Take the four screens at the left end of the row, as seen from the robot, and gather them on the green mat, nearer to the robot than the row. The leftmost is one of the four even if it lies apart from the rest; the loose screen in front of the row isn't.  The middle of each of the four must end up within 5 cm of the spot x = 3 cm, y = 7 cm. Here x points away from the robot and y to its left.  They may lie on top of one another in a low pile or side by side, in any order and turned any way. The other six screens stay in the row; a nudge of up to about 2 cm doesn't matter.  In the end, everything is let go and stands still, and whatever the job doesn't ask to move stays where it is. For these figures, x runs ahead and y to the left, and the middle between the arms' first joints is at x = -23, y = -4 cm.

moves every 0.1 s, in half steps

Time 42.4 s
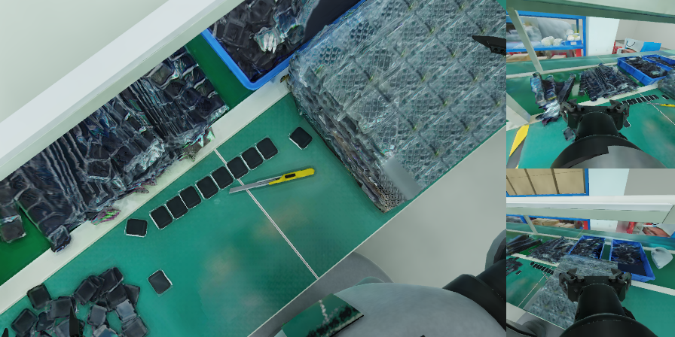C579 R584705350433560544558504581102e660669228 L419742240475557578595497532102e498694116

L517514521496506499460
L533528542490512500460
L538526545492514500464e427496490
L538528545492514500483e416492490
L541540543487516498494
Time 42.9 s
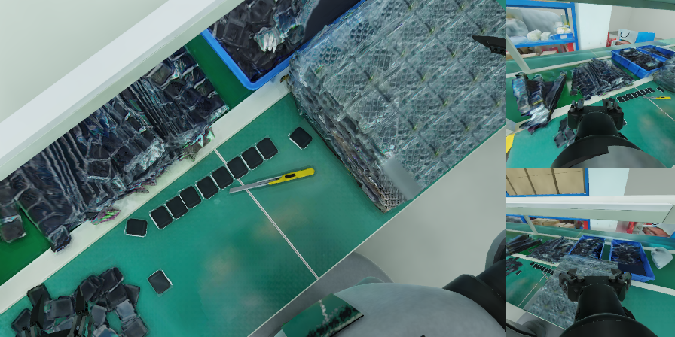C579 R584705350433560544558504581102e660669228 L425748248482563576597499524058e486694115

L537534542489514498500
L530536539490514500500
L533542542490514500500e397498517
L530540537490512500500e384478513
L533544534489514498500
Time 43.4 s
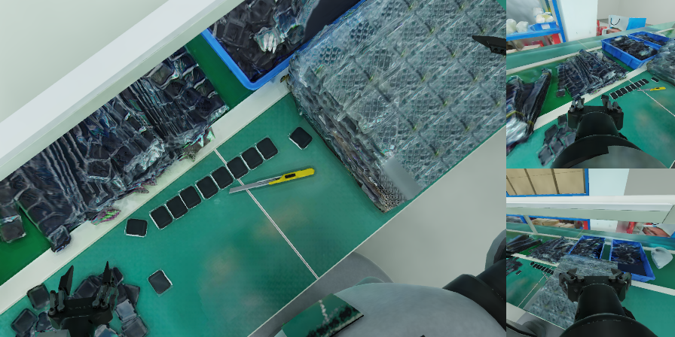C579 R584705350433560544558504581102e660669228 L435758260492571570599500511057e460696120

L534548538487516498500
L527546531490514500500e387478545
L526548529490514500500
L529550531488512500500
L522544530490512500500e413490564
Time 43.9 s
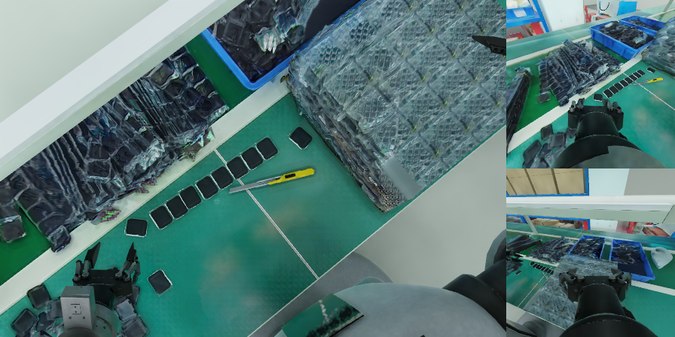C579 R584705350433560544558504581102e660669228 L442769268500576565600500500057e437694132

L513528516494508499500e439482543
L506524511494506501500
L513526514494506501500
L511524514496506499500
L510520510496504499500e469494531
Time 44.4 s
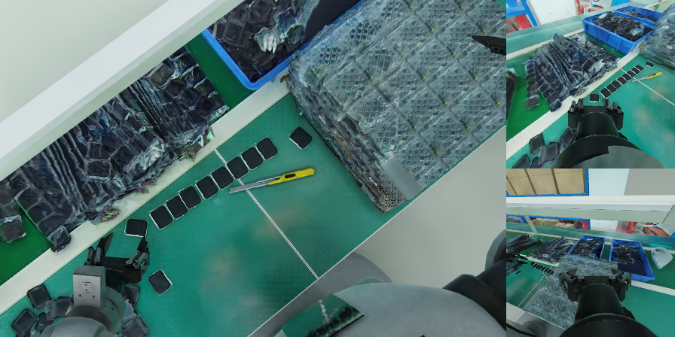C579 R584705350433560544558504581102e660669228 L446776273505580560600499493057e427694142

L504516507496504501500e469490529
L504514507
L503512505496502501500
L507510505e478492523
L503508505498502500500e476486521
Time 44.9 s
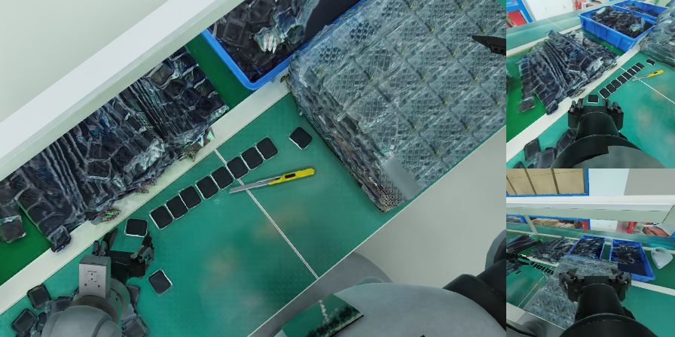C579 R584705350433560544558504581102e660669228 L447778275506581558600499491057e422693147

L503512504498504500500
L501510504
L500506502
Le487490509
Le487490509
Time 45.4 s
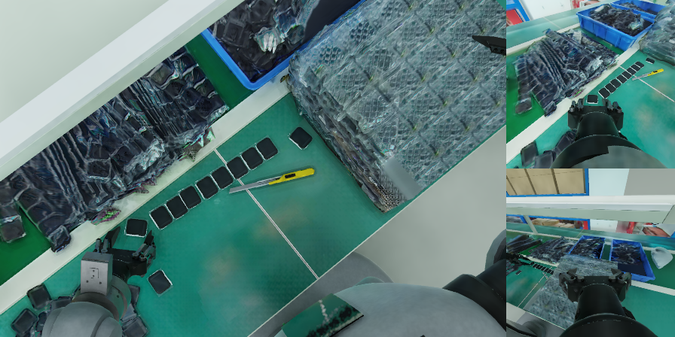C579 R584705350433560544558504581102e660669228 L448780276507581558599499490057e420692149

hold
hold
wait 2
L500504502
L501506506500502500500
L501506506e485490515
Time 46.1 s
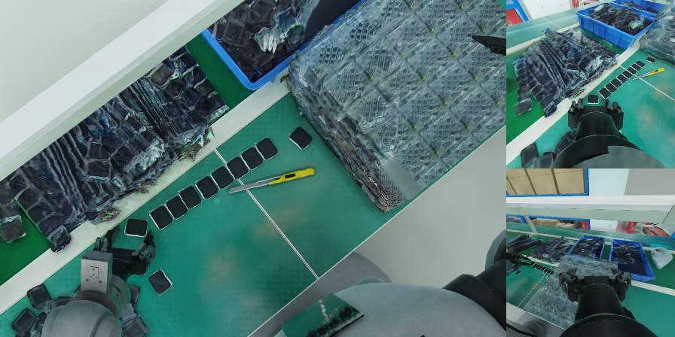C579 R584705350433560544558504581102e660669228 L448780276507581558599499489057e419691150

L501508506e479484518
L499510504498502500500
L500508502
L501508506
L504510507500502500500e487494517
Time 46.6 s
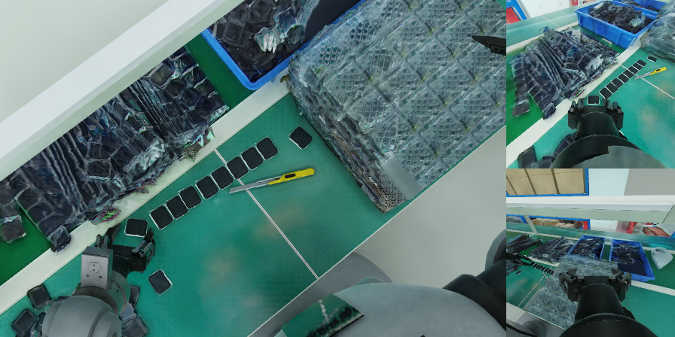C579 R584705350433560544558504581102e660669228 L448782277508582557599499488057e417690153

L503506505e483486518
L498506500
L500506500
L500506500
L500500500
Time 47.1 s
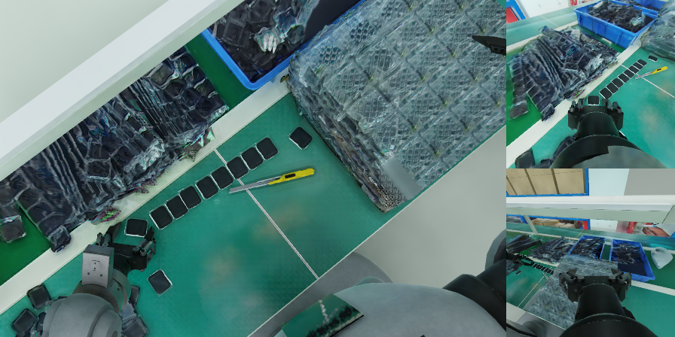C579 R584705350433560544558504581102e660669228 L447783278508582557599499488057e415689155

L500500500
hold
hold
L500500500500500500470
L500500500500500500470
L500502498500500500480
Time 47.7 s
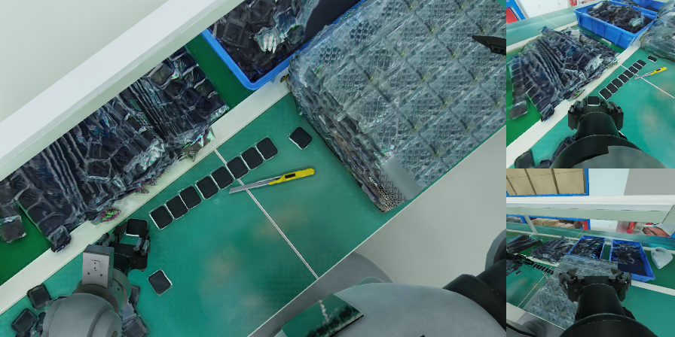C579 R584705350433560544558504581102e660669228 L448783278508582557599499487035e415689155

L498502498500500500492
L498502498500500500492
L500502498498500500492
L509486492498504500490
L520472486500506500490
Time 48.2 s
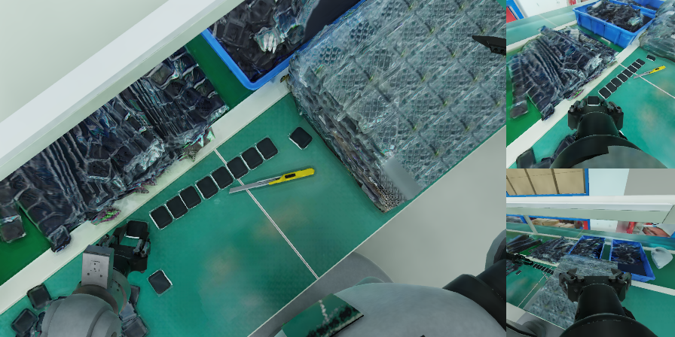C579 R584705350433560544558504581102e660669228 L448783277508582556599499487035e414688155

L537468480502518500490
L552476473502530500490
L554488467500534500490e484462501
L554492467500532500490e485468505
L554498467500532500490
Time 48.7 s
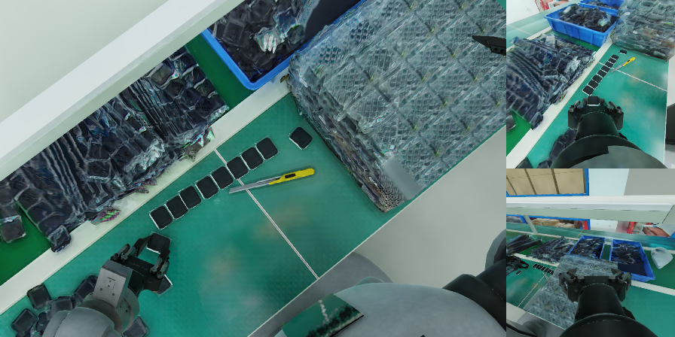C579 R584705350433560544558504581102e660669228 L460778270523582553592500460035e411679154

L553502469500530500490
L533504481500518500490
L525506485500516500490
L524510485500516500490
L522512487500514498490
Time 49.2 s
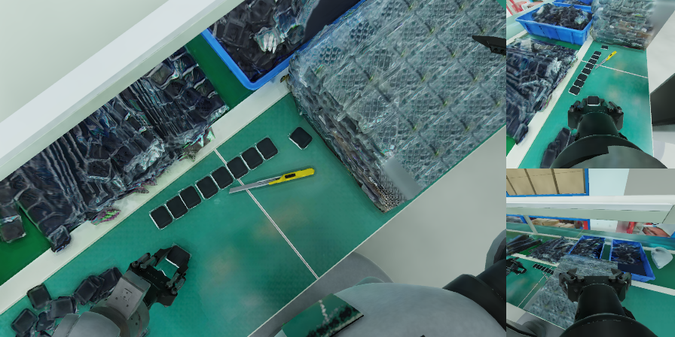C579 R584705350433560544558504581102e660669228 L469780265532582548583499445035e411678155

L521508492500512498490
L515506493500510500490
L511508496
L508510498
L508510498
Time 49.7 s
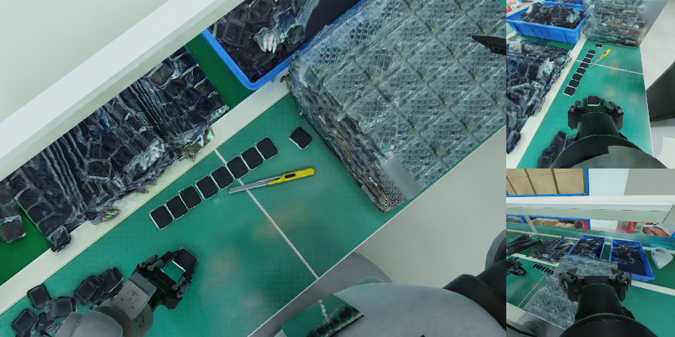C579 R584705350433560544558504581102e660669228 L471782263535582546580499440035e411679156

L507512496e495498507
L509512494e496498509
L504506497
hold
hold
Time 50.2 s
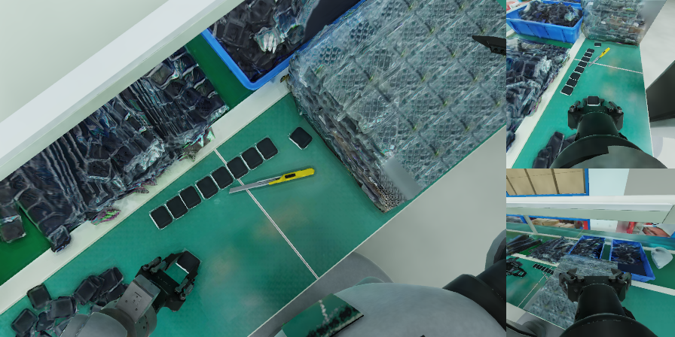C579 R584705350433560544558504581102e660669228 L472783263535582546580499440035e410679157

hold
hold
L502502500500502500521
L500502500500502500521
L502502500500500500516
L502500498500500500505
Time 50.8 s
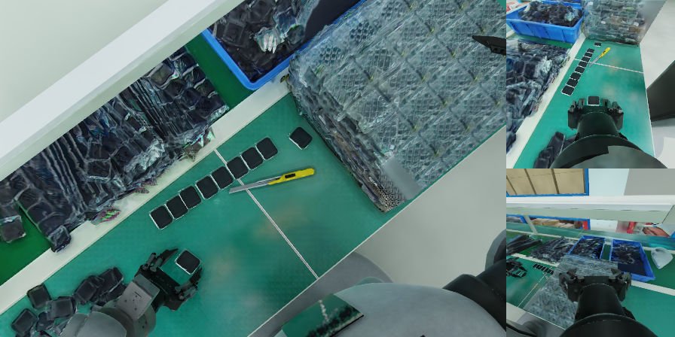C579 R584705350433560544558504581102e660669228 L472783263535582546580500440055e410680157

L504500497
L504500497
L504500497
L499484506500504500500
L493468516500508500500
L472468544502516500500
L461478559502522500500
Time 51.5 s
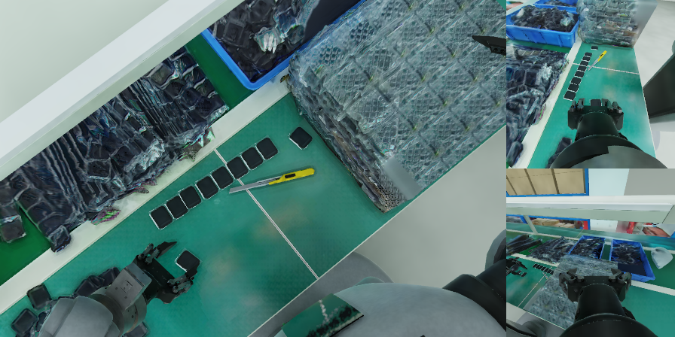C579 R584705350433560544558504581102e660669228 L470779267541581541573498432055e409680160

L454486564502522502500
L460500555500520502500
L466510546500516502500
L474516534500512502500
L479512527500510500500
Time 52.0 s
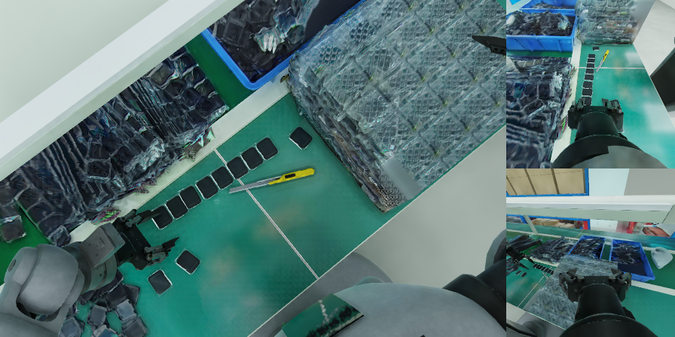C579 R584705350433560544558504581102e660669228 L463780279546582535561499421055e408686170

L484508524500508500500
L486508519500506502500
L492506512
L495506507500502500500
L497508507
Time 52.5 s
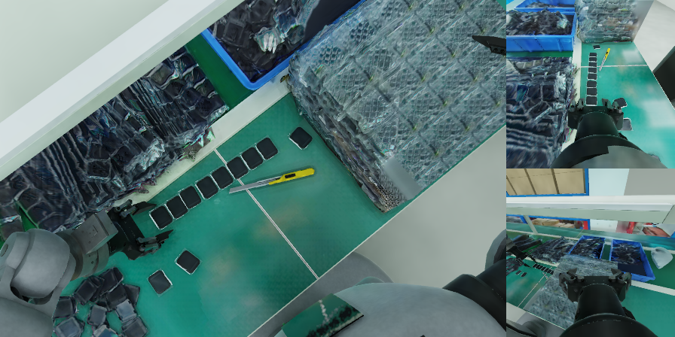C579 R584705350433560544558504581102e660669228 L460781282547582533558500418055e407688175

L497510507
L497510505500502500500
L499510504
L499506504
hold
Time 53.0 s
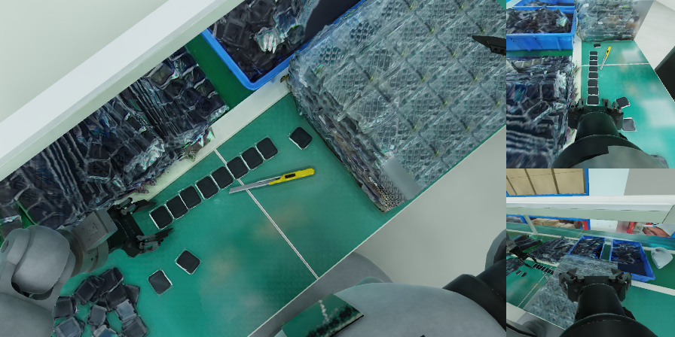C579 R584705350433560544558504581102e660669228 L460783283548582532557500418055e408689176

hold
hold
hold
L500502500500500500471
L500502500500500500471
L498502500500500500480
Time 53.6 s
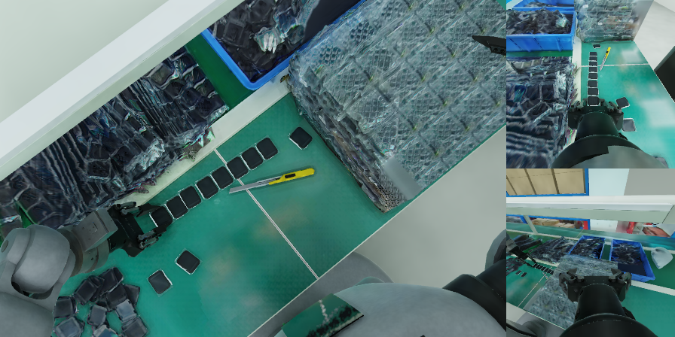C579 R584705350433560544558504581102e660669228 L460783283548581532556499417036e408689176

L496502501500500500492
L496502501500500500492
L496504501500500500492
L502486491
L507470482
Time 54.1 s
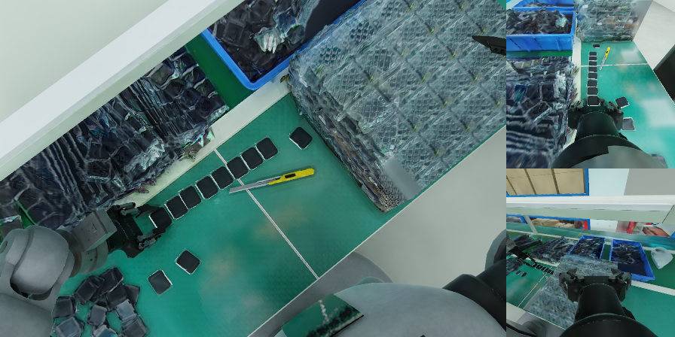C579 R584705350433560544558504581102e660669228 L460782282548582532556499417036e408688175

L525468462
L537474450
L543480442
L539492449
L532504457
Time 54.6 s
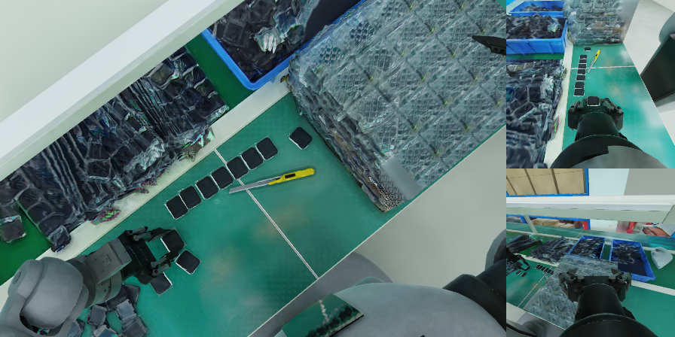C579 R584705350433560544558504581102e660669228 L467778271548582533557500418036e407682166

L527508462
L521506471
L518504476
L514504481
L509502486
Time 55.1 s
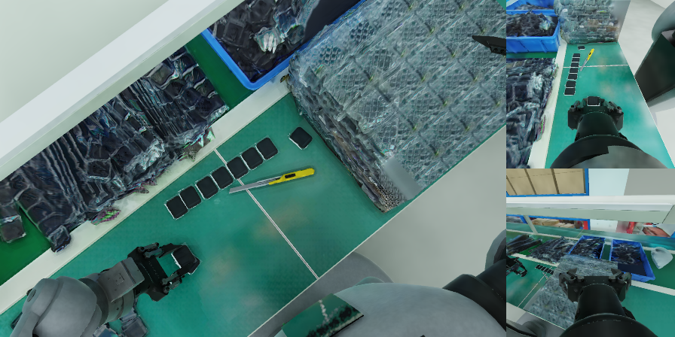C579 R584705350433560544558504581102e660669228 L471780265548581532556499417036e408681163

L506504491
L505508493
L505510493
L505510493
L507508494
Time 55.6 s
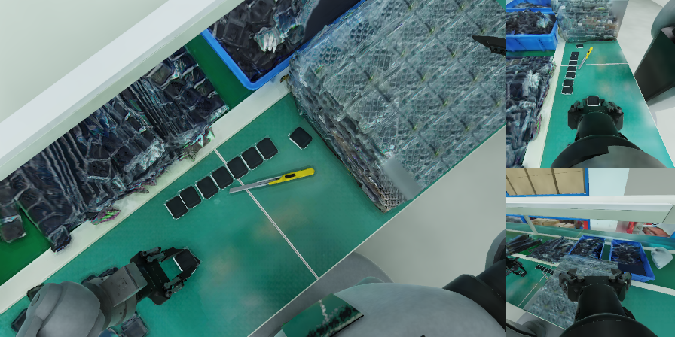C579 R584705350433560544558504581102e660669228 L472782263548582532556500417036e408681163

L505506495
L504502497
hold
hold
hold
L502500500500500500521
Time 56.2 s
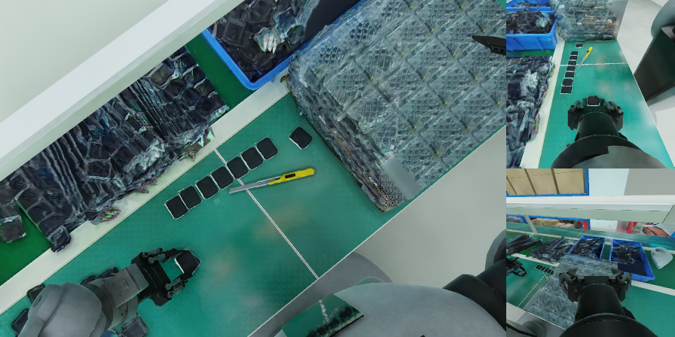C579 R584705350433560544558504581102e660669228 L472783263548581532556500417038e408681163

L502500500500500500521
L502500498498500500516
hold
L502498502
L502498502
hold
L498482513
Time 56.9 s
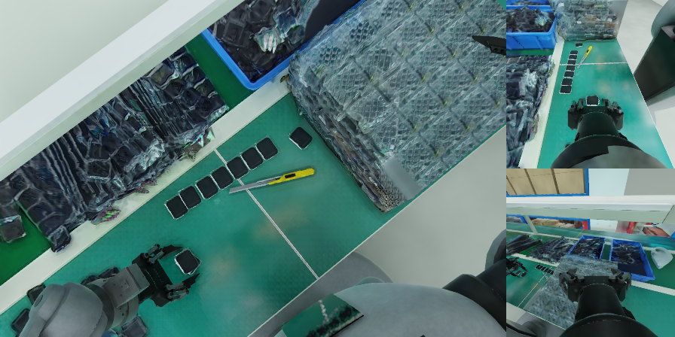C579 R584705350433560544558504581102e660669228 L472783263548582531557499418055e408682163

L495468526
L490466553
L485474568
L481486575502502500500
L477496570
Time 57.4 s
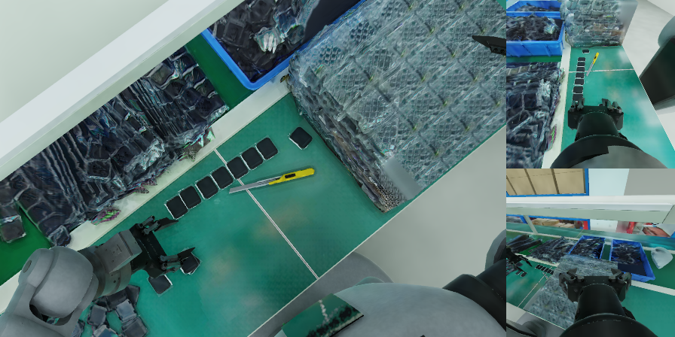C579 R584705350433560544558504581102e660669228 L471778276549582531555498417055e408686171

L481500549
L485506536
L488510533
L490510533
L491510524
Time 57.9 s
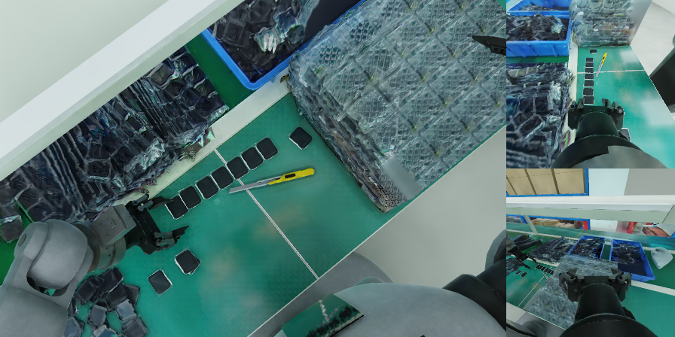C579 R584705350433560544558504581102e660669228 L468780284549582531555499417055e408690178

L492508520
L495504513
L498504509
L499506506
L497508507
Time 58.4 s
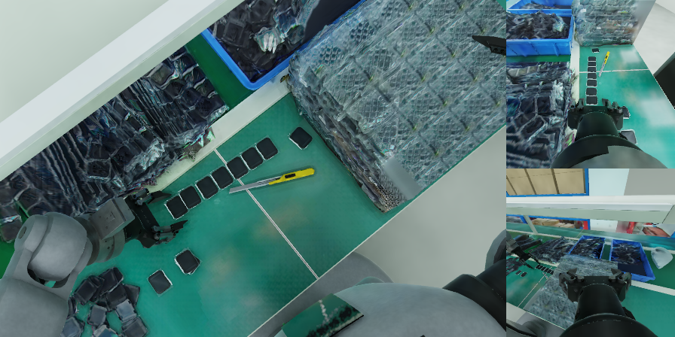C579 R584705350433560544558504581102e660669228 L467782287548582531555499417055e408692180

L497510507
L497510507
L499506506
hold
hold
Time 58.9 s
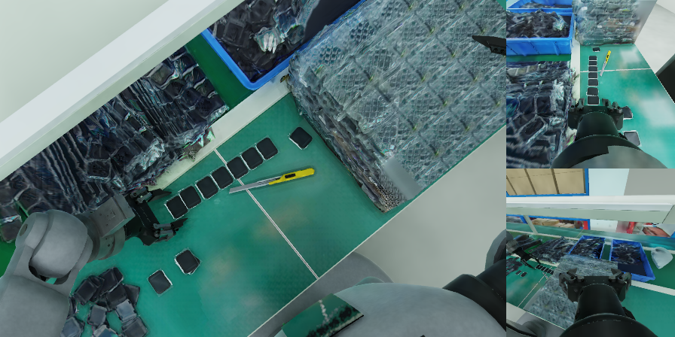C579 R584705350433560544558504581102e660669228 L467783288549582531555499417056e409693182

hold
hold
L498500500500502502471
L498500500500502502471
L498502500500500500480
L498502500500498500492
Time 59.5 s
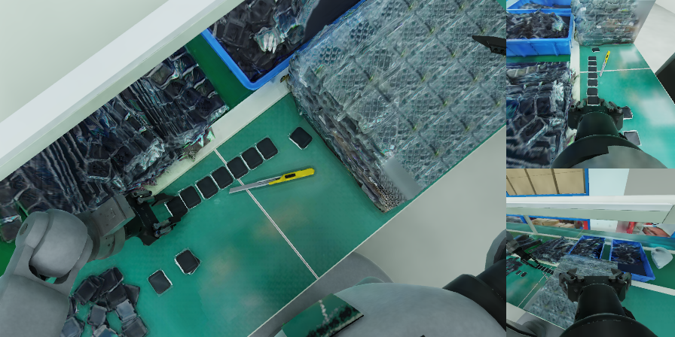C579 R584705350433560544558504581102e660669228 L467783288549582531554499416035e409693182

L498502500500498500492
L498502500500500500492
L500486490
L502470479
L510464459
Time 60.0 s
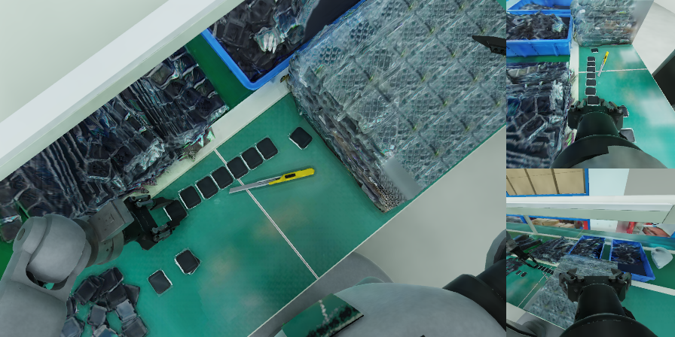C579 R584705350433560544558504581102e660669228 L467780285549582531555499416035e408691179

L517468443500498500490
L521482432
L522488438
L516492458
L512500467
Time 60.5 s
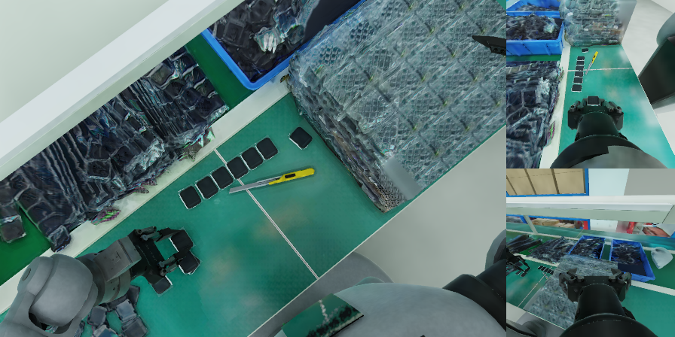C579 R584705350433560544558504581102e660669228 L470777271548582531556499417035e407684168

L510506469
L510508467
L507506476500498500490
L506504480
L507502484
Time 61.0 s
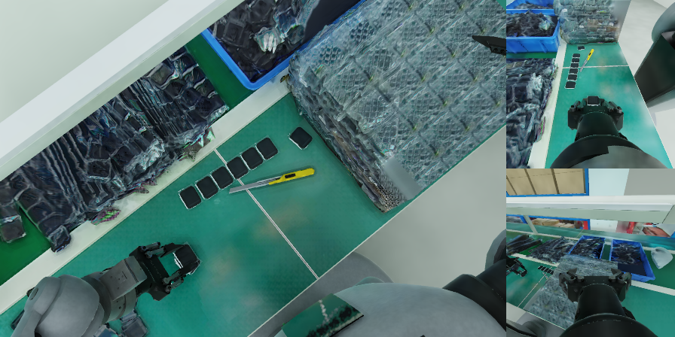C579 R584705350433560544558504581102e660669228 L472779265548582532557499418035e408681164

L504504491
L501508494
L501510494
L501510494
L501510494
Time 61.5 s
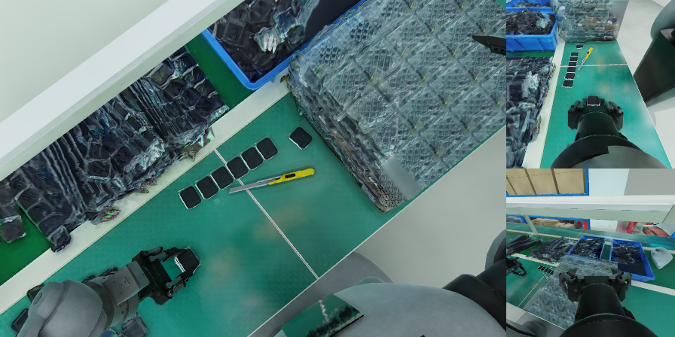C579 R584705350433560544558504581102e660669228 L473781263548582532557499418035e408681163

L499506496
hold
hold
hold
hold
L500500500502500500521
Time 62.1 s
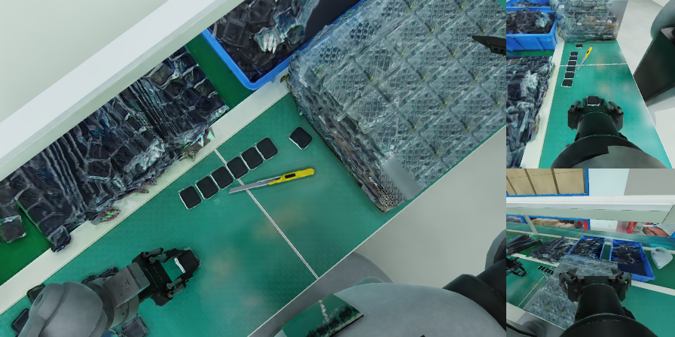C579 R584705350433560544558504581102e660669228 L473782263548582532556499417035e408681163

L500500500500500500521
L500500498500500500516
L500500500500500500505
hold
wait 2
L500486512
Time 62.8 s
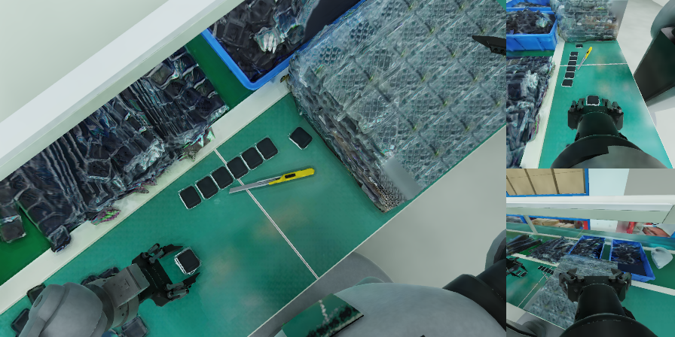C579 R584705350433560544558504581102e660669228 L473782263548582532557499418055e408681162

L501472526
L501468557502502500500
L502476571502504500500
L497486558
L493496558502502502500
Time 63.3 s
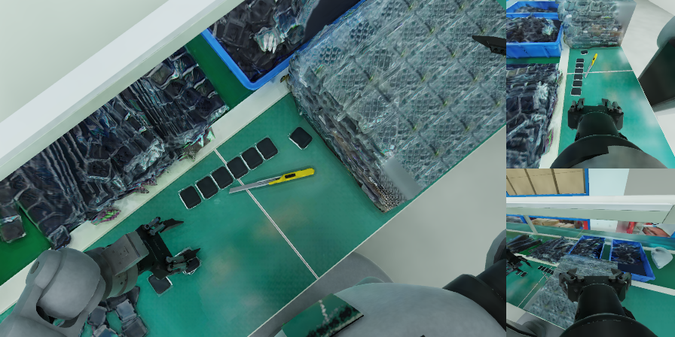C579 R584705350433560544558504581102e660669228 L473777274549582531555499417055e408686170

L497502564
L497500558
L495508544500502500500
L497514537
L499514535
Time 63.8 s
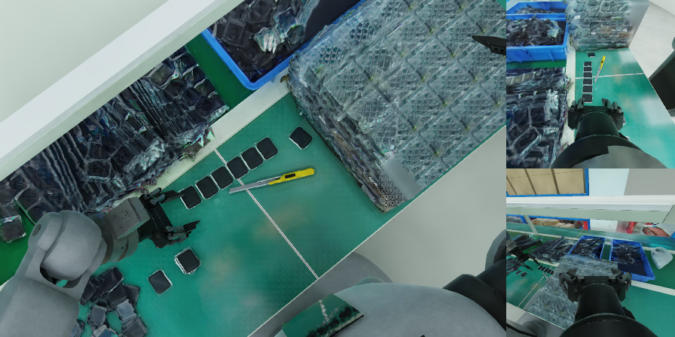C579 R584705350433560544558504581102e660669228 L473779287549582530553499415055e409693182

L497510527
L498506523
L498506519500502500500
L500508512
L498508511
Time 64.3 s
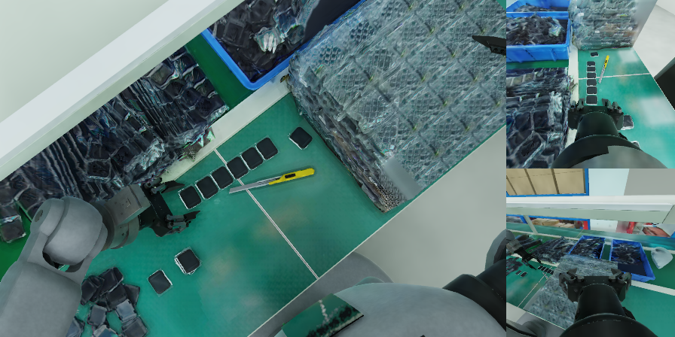C579 R584705350433560544558504581102e660669228 L473782291549582529553499415055e409695186

L499508506
L502508508
L502510508
L501508506
L500504502
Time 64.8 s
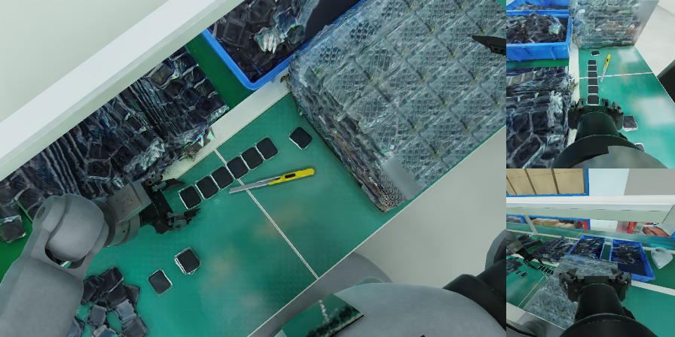C579 R584705350433560544558504581102e660669228 L473783292549582530553499415055e410696188

Le495492503
Le495492503
hold
hold
hold
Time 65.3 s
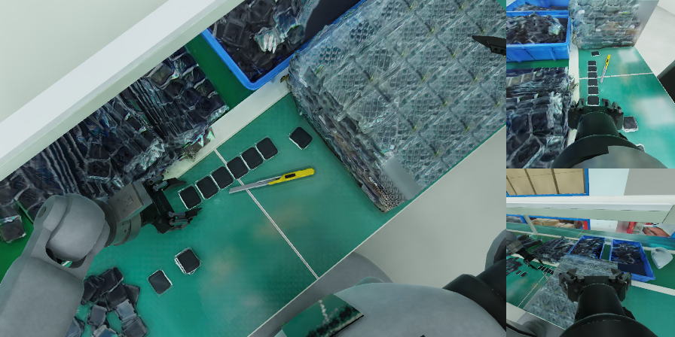C579 R584705350433560544558504581102e660669228 L473783293550582530553499415055e409696188

L498500498500500500471
L498500498500500500471
L496502503500500502480
L496502503500500502492
L496502503500500502492
L496502503500500502492
L496486493
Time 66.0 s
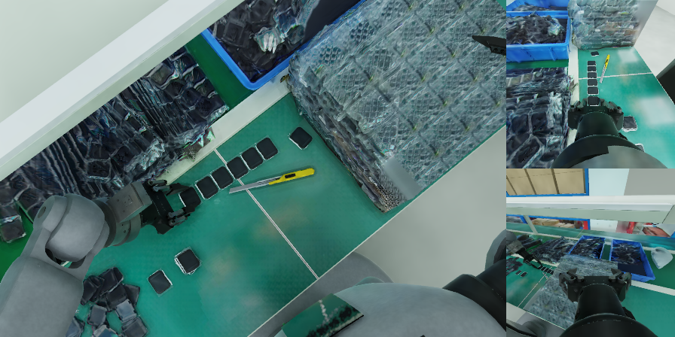C579 R584705350433560544558504581102e660669228 L473783292550582529552499415035e409695187

L496470482
L502464461502498500490
L505464446
L509478451500498498490
L509484453
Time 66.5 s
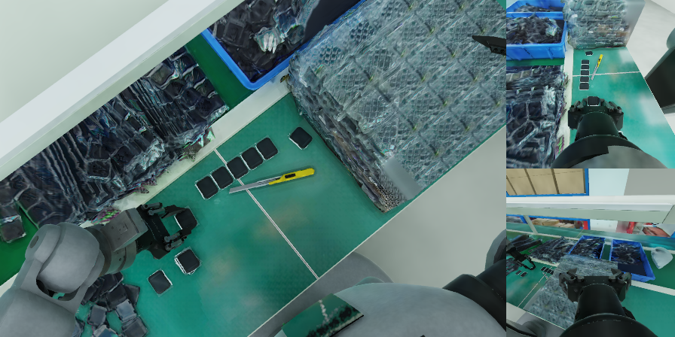C579 R584705350433560544558504581102e660669228 L472778282548582530554499416035e407689178

L505490446502498500490
L504494450
L511496461502498498490
L507502466
L506504468
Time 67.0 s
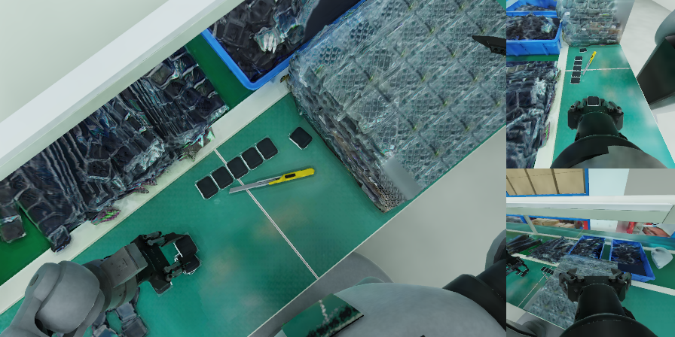C579 R584705350433560544558504581102e660669228 L472778269548582532556499417035e407682167

L505502474
L504502479
L505502485
L504504491
L503506493
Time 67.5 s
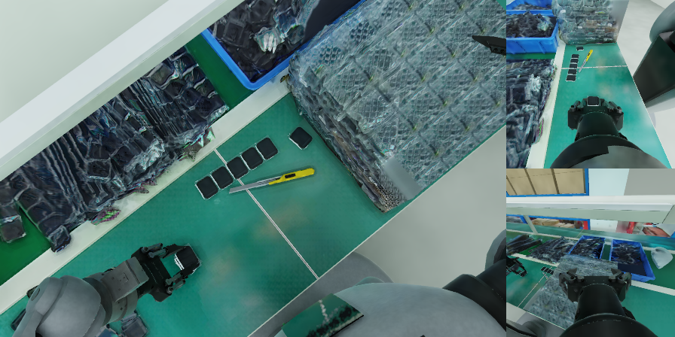C579 R584705350433560544558504581102e660669228 L473779265548582532556499417035e407680164

L501508494
L501510494
L501510494
L501506496
hold
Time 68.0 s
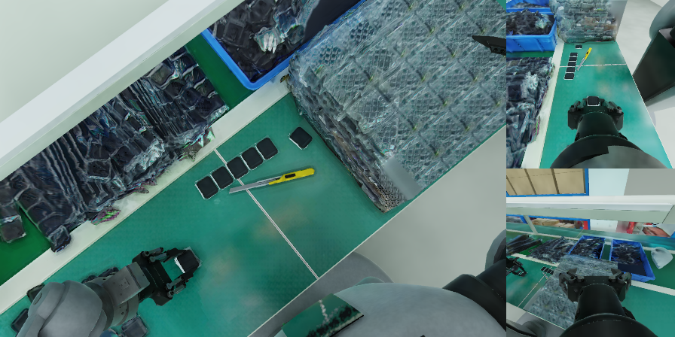C579 R584705350433560544558504581102e660669228 L473781263548582532556499417035e408680163

hold
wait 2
L500500500500498500522
L500500500500498500522
L498498502500498500516
L498498502500500500505
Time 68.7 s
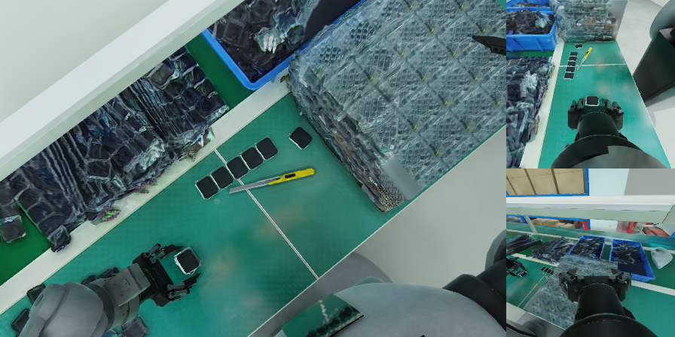C579 R584705350433560544558504581102e660669228 L473782263548582532556499417055e408680163

L499498504
L499498504
L501496504
L499474504
L496452503
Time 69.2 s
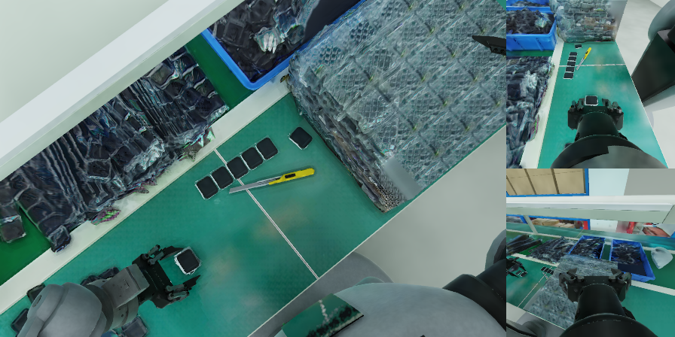C579 R584705350433560544558504581102e660669228 L473781262548582531556498417056e408679163

L488424502
L487406496
L485408497
L487418495
L491454498
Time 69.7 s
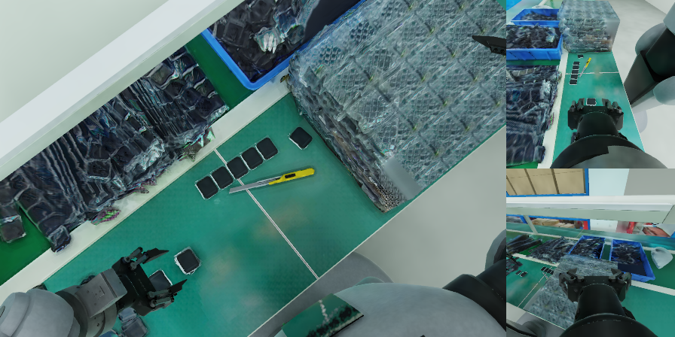C579 R584705350433560544558504581102e660669228 L469761260548582531557498418056e407667156

L497482505
L503494504
L503496504
L503496504
L501496504
L501496504
L501496504
L501496504
L501496504
L501496504
L503496504
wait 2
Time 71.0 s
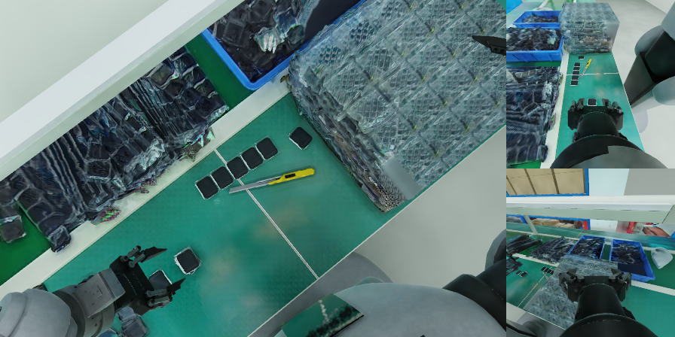C579 R584705350433560544558504581102e660669228 L469759260548582532556499417056e407666156

hold
hold
hold
hold
hold
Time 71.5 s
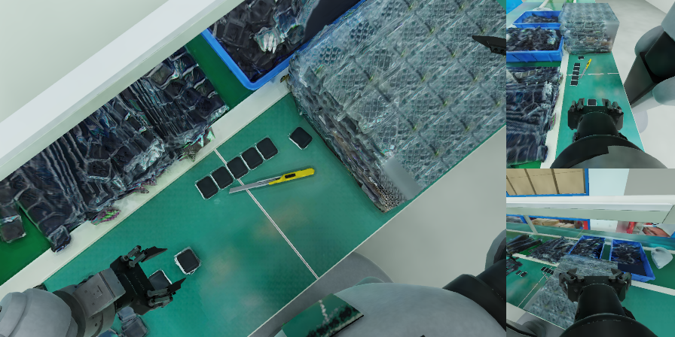C579 R584705350433560544558504581102e660669228 L469759260548582532556499417056e407666156

hold
hold
hold
hold
hold
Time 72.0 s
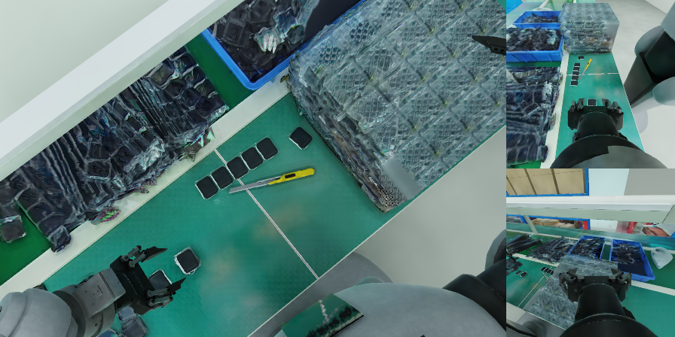C579 R584705350433560544558504581102e660669228 L469759260548582532556499417056e407666156

hold
hold
done
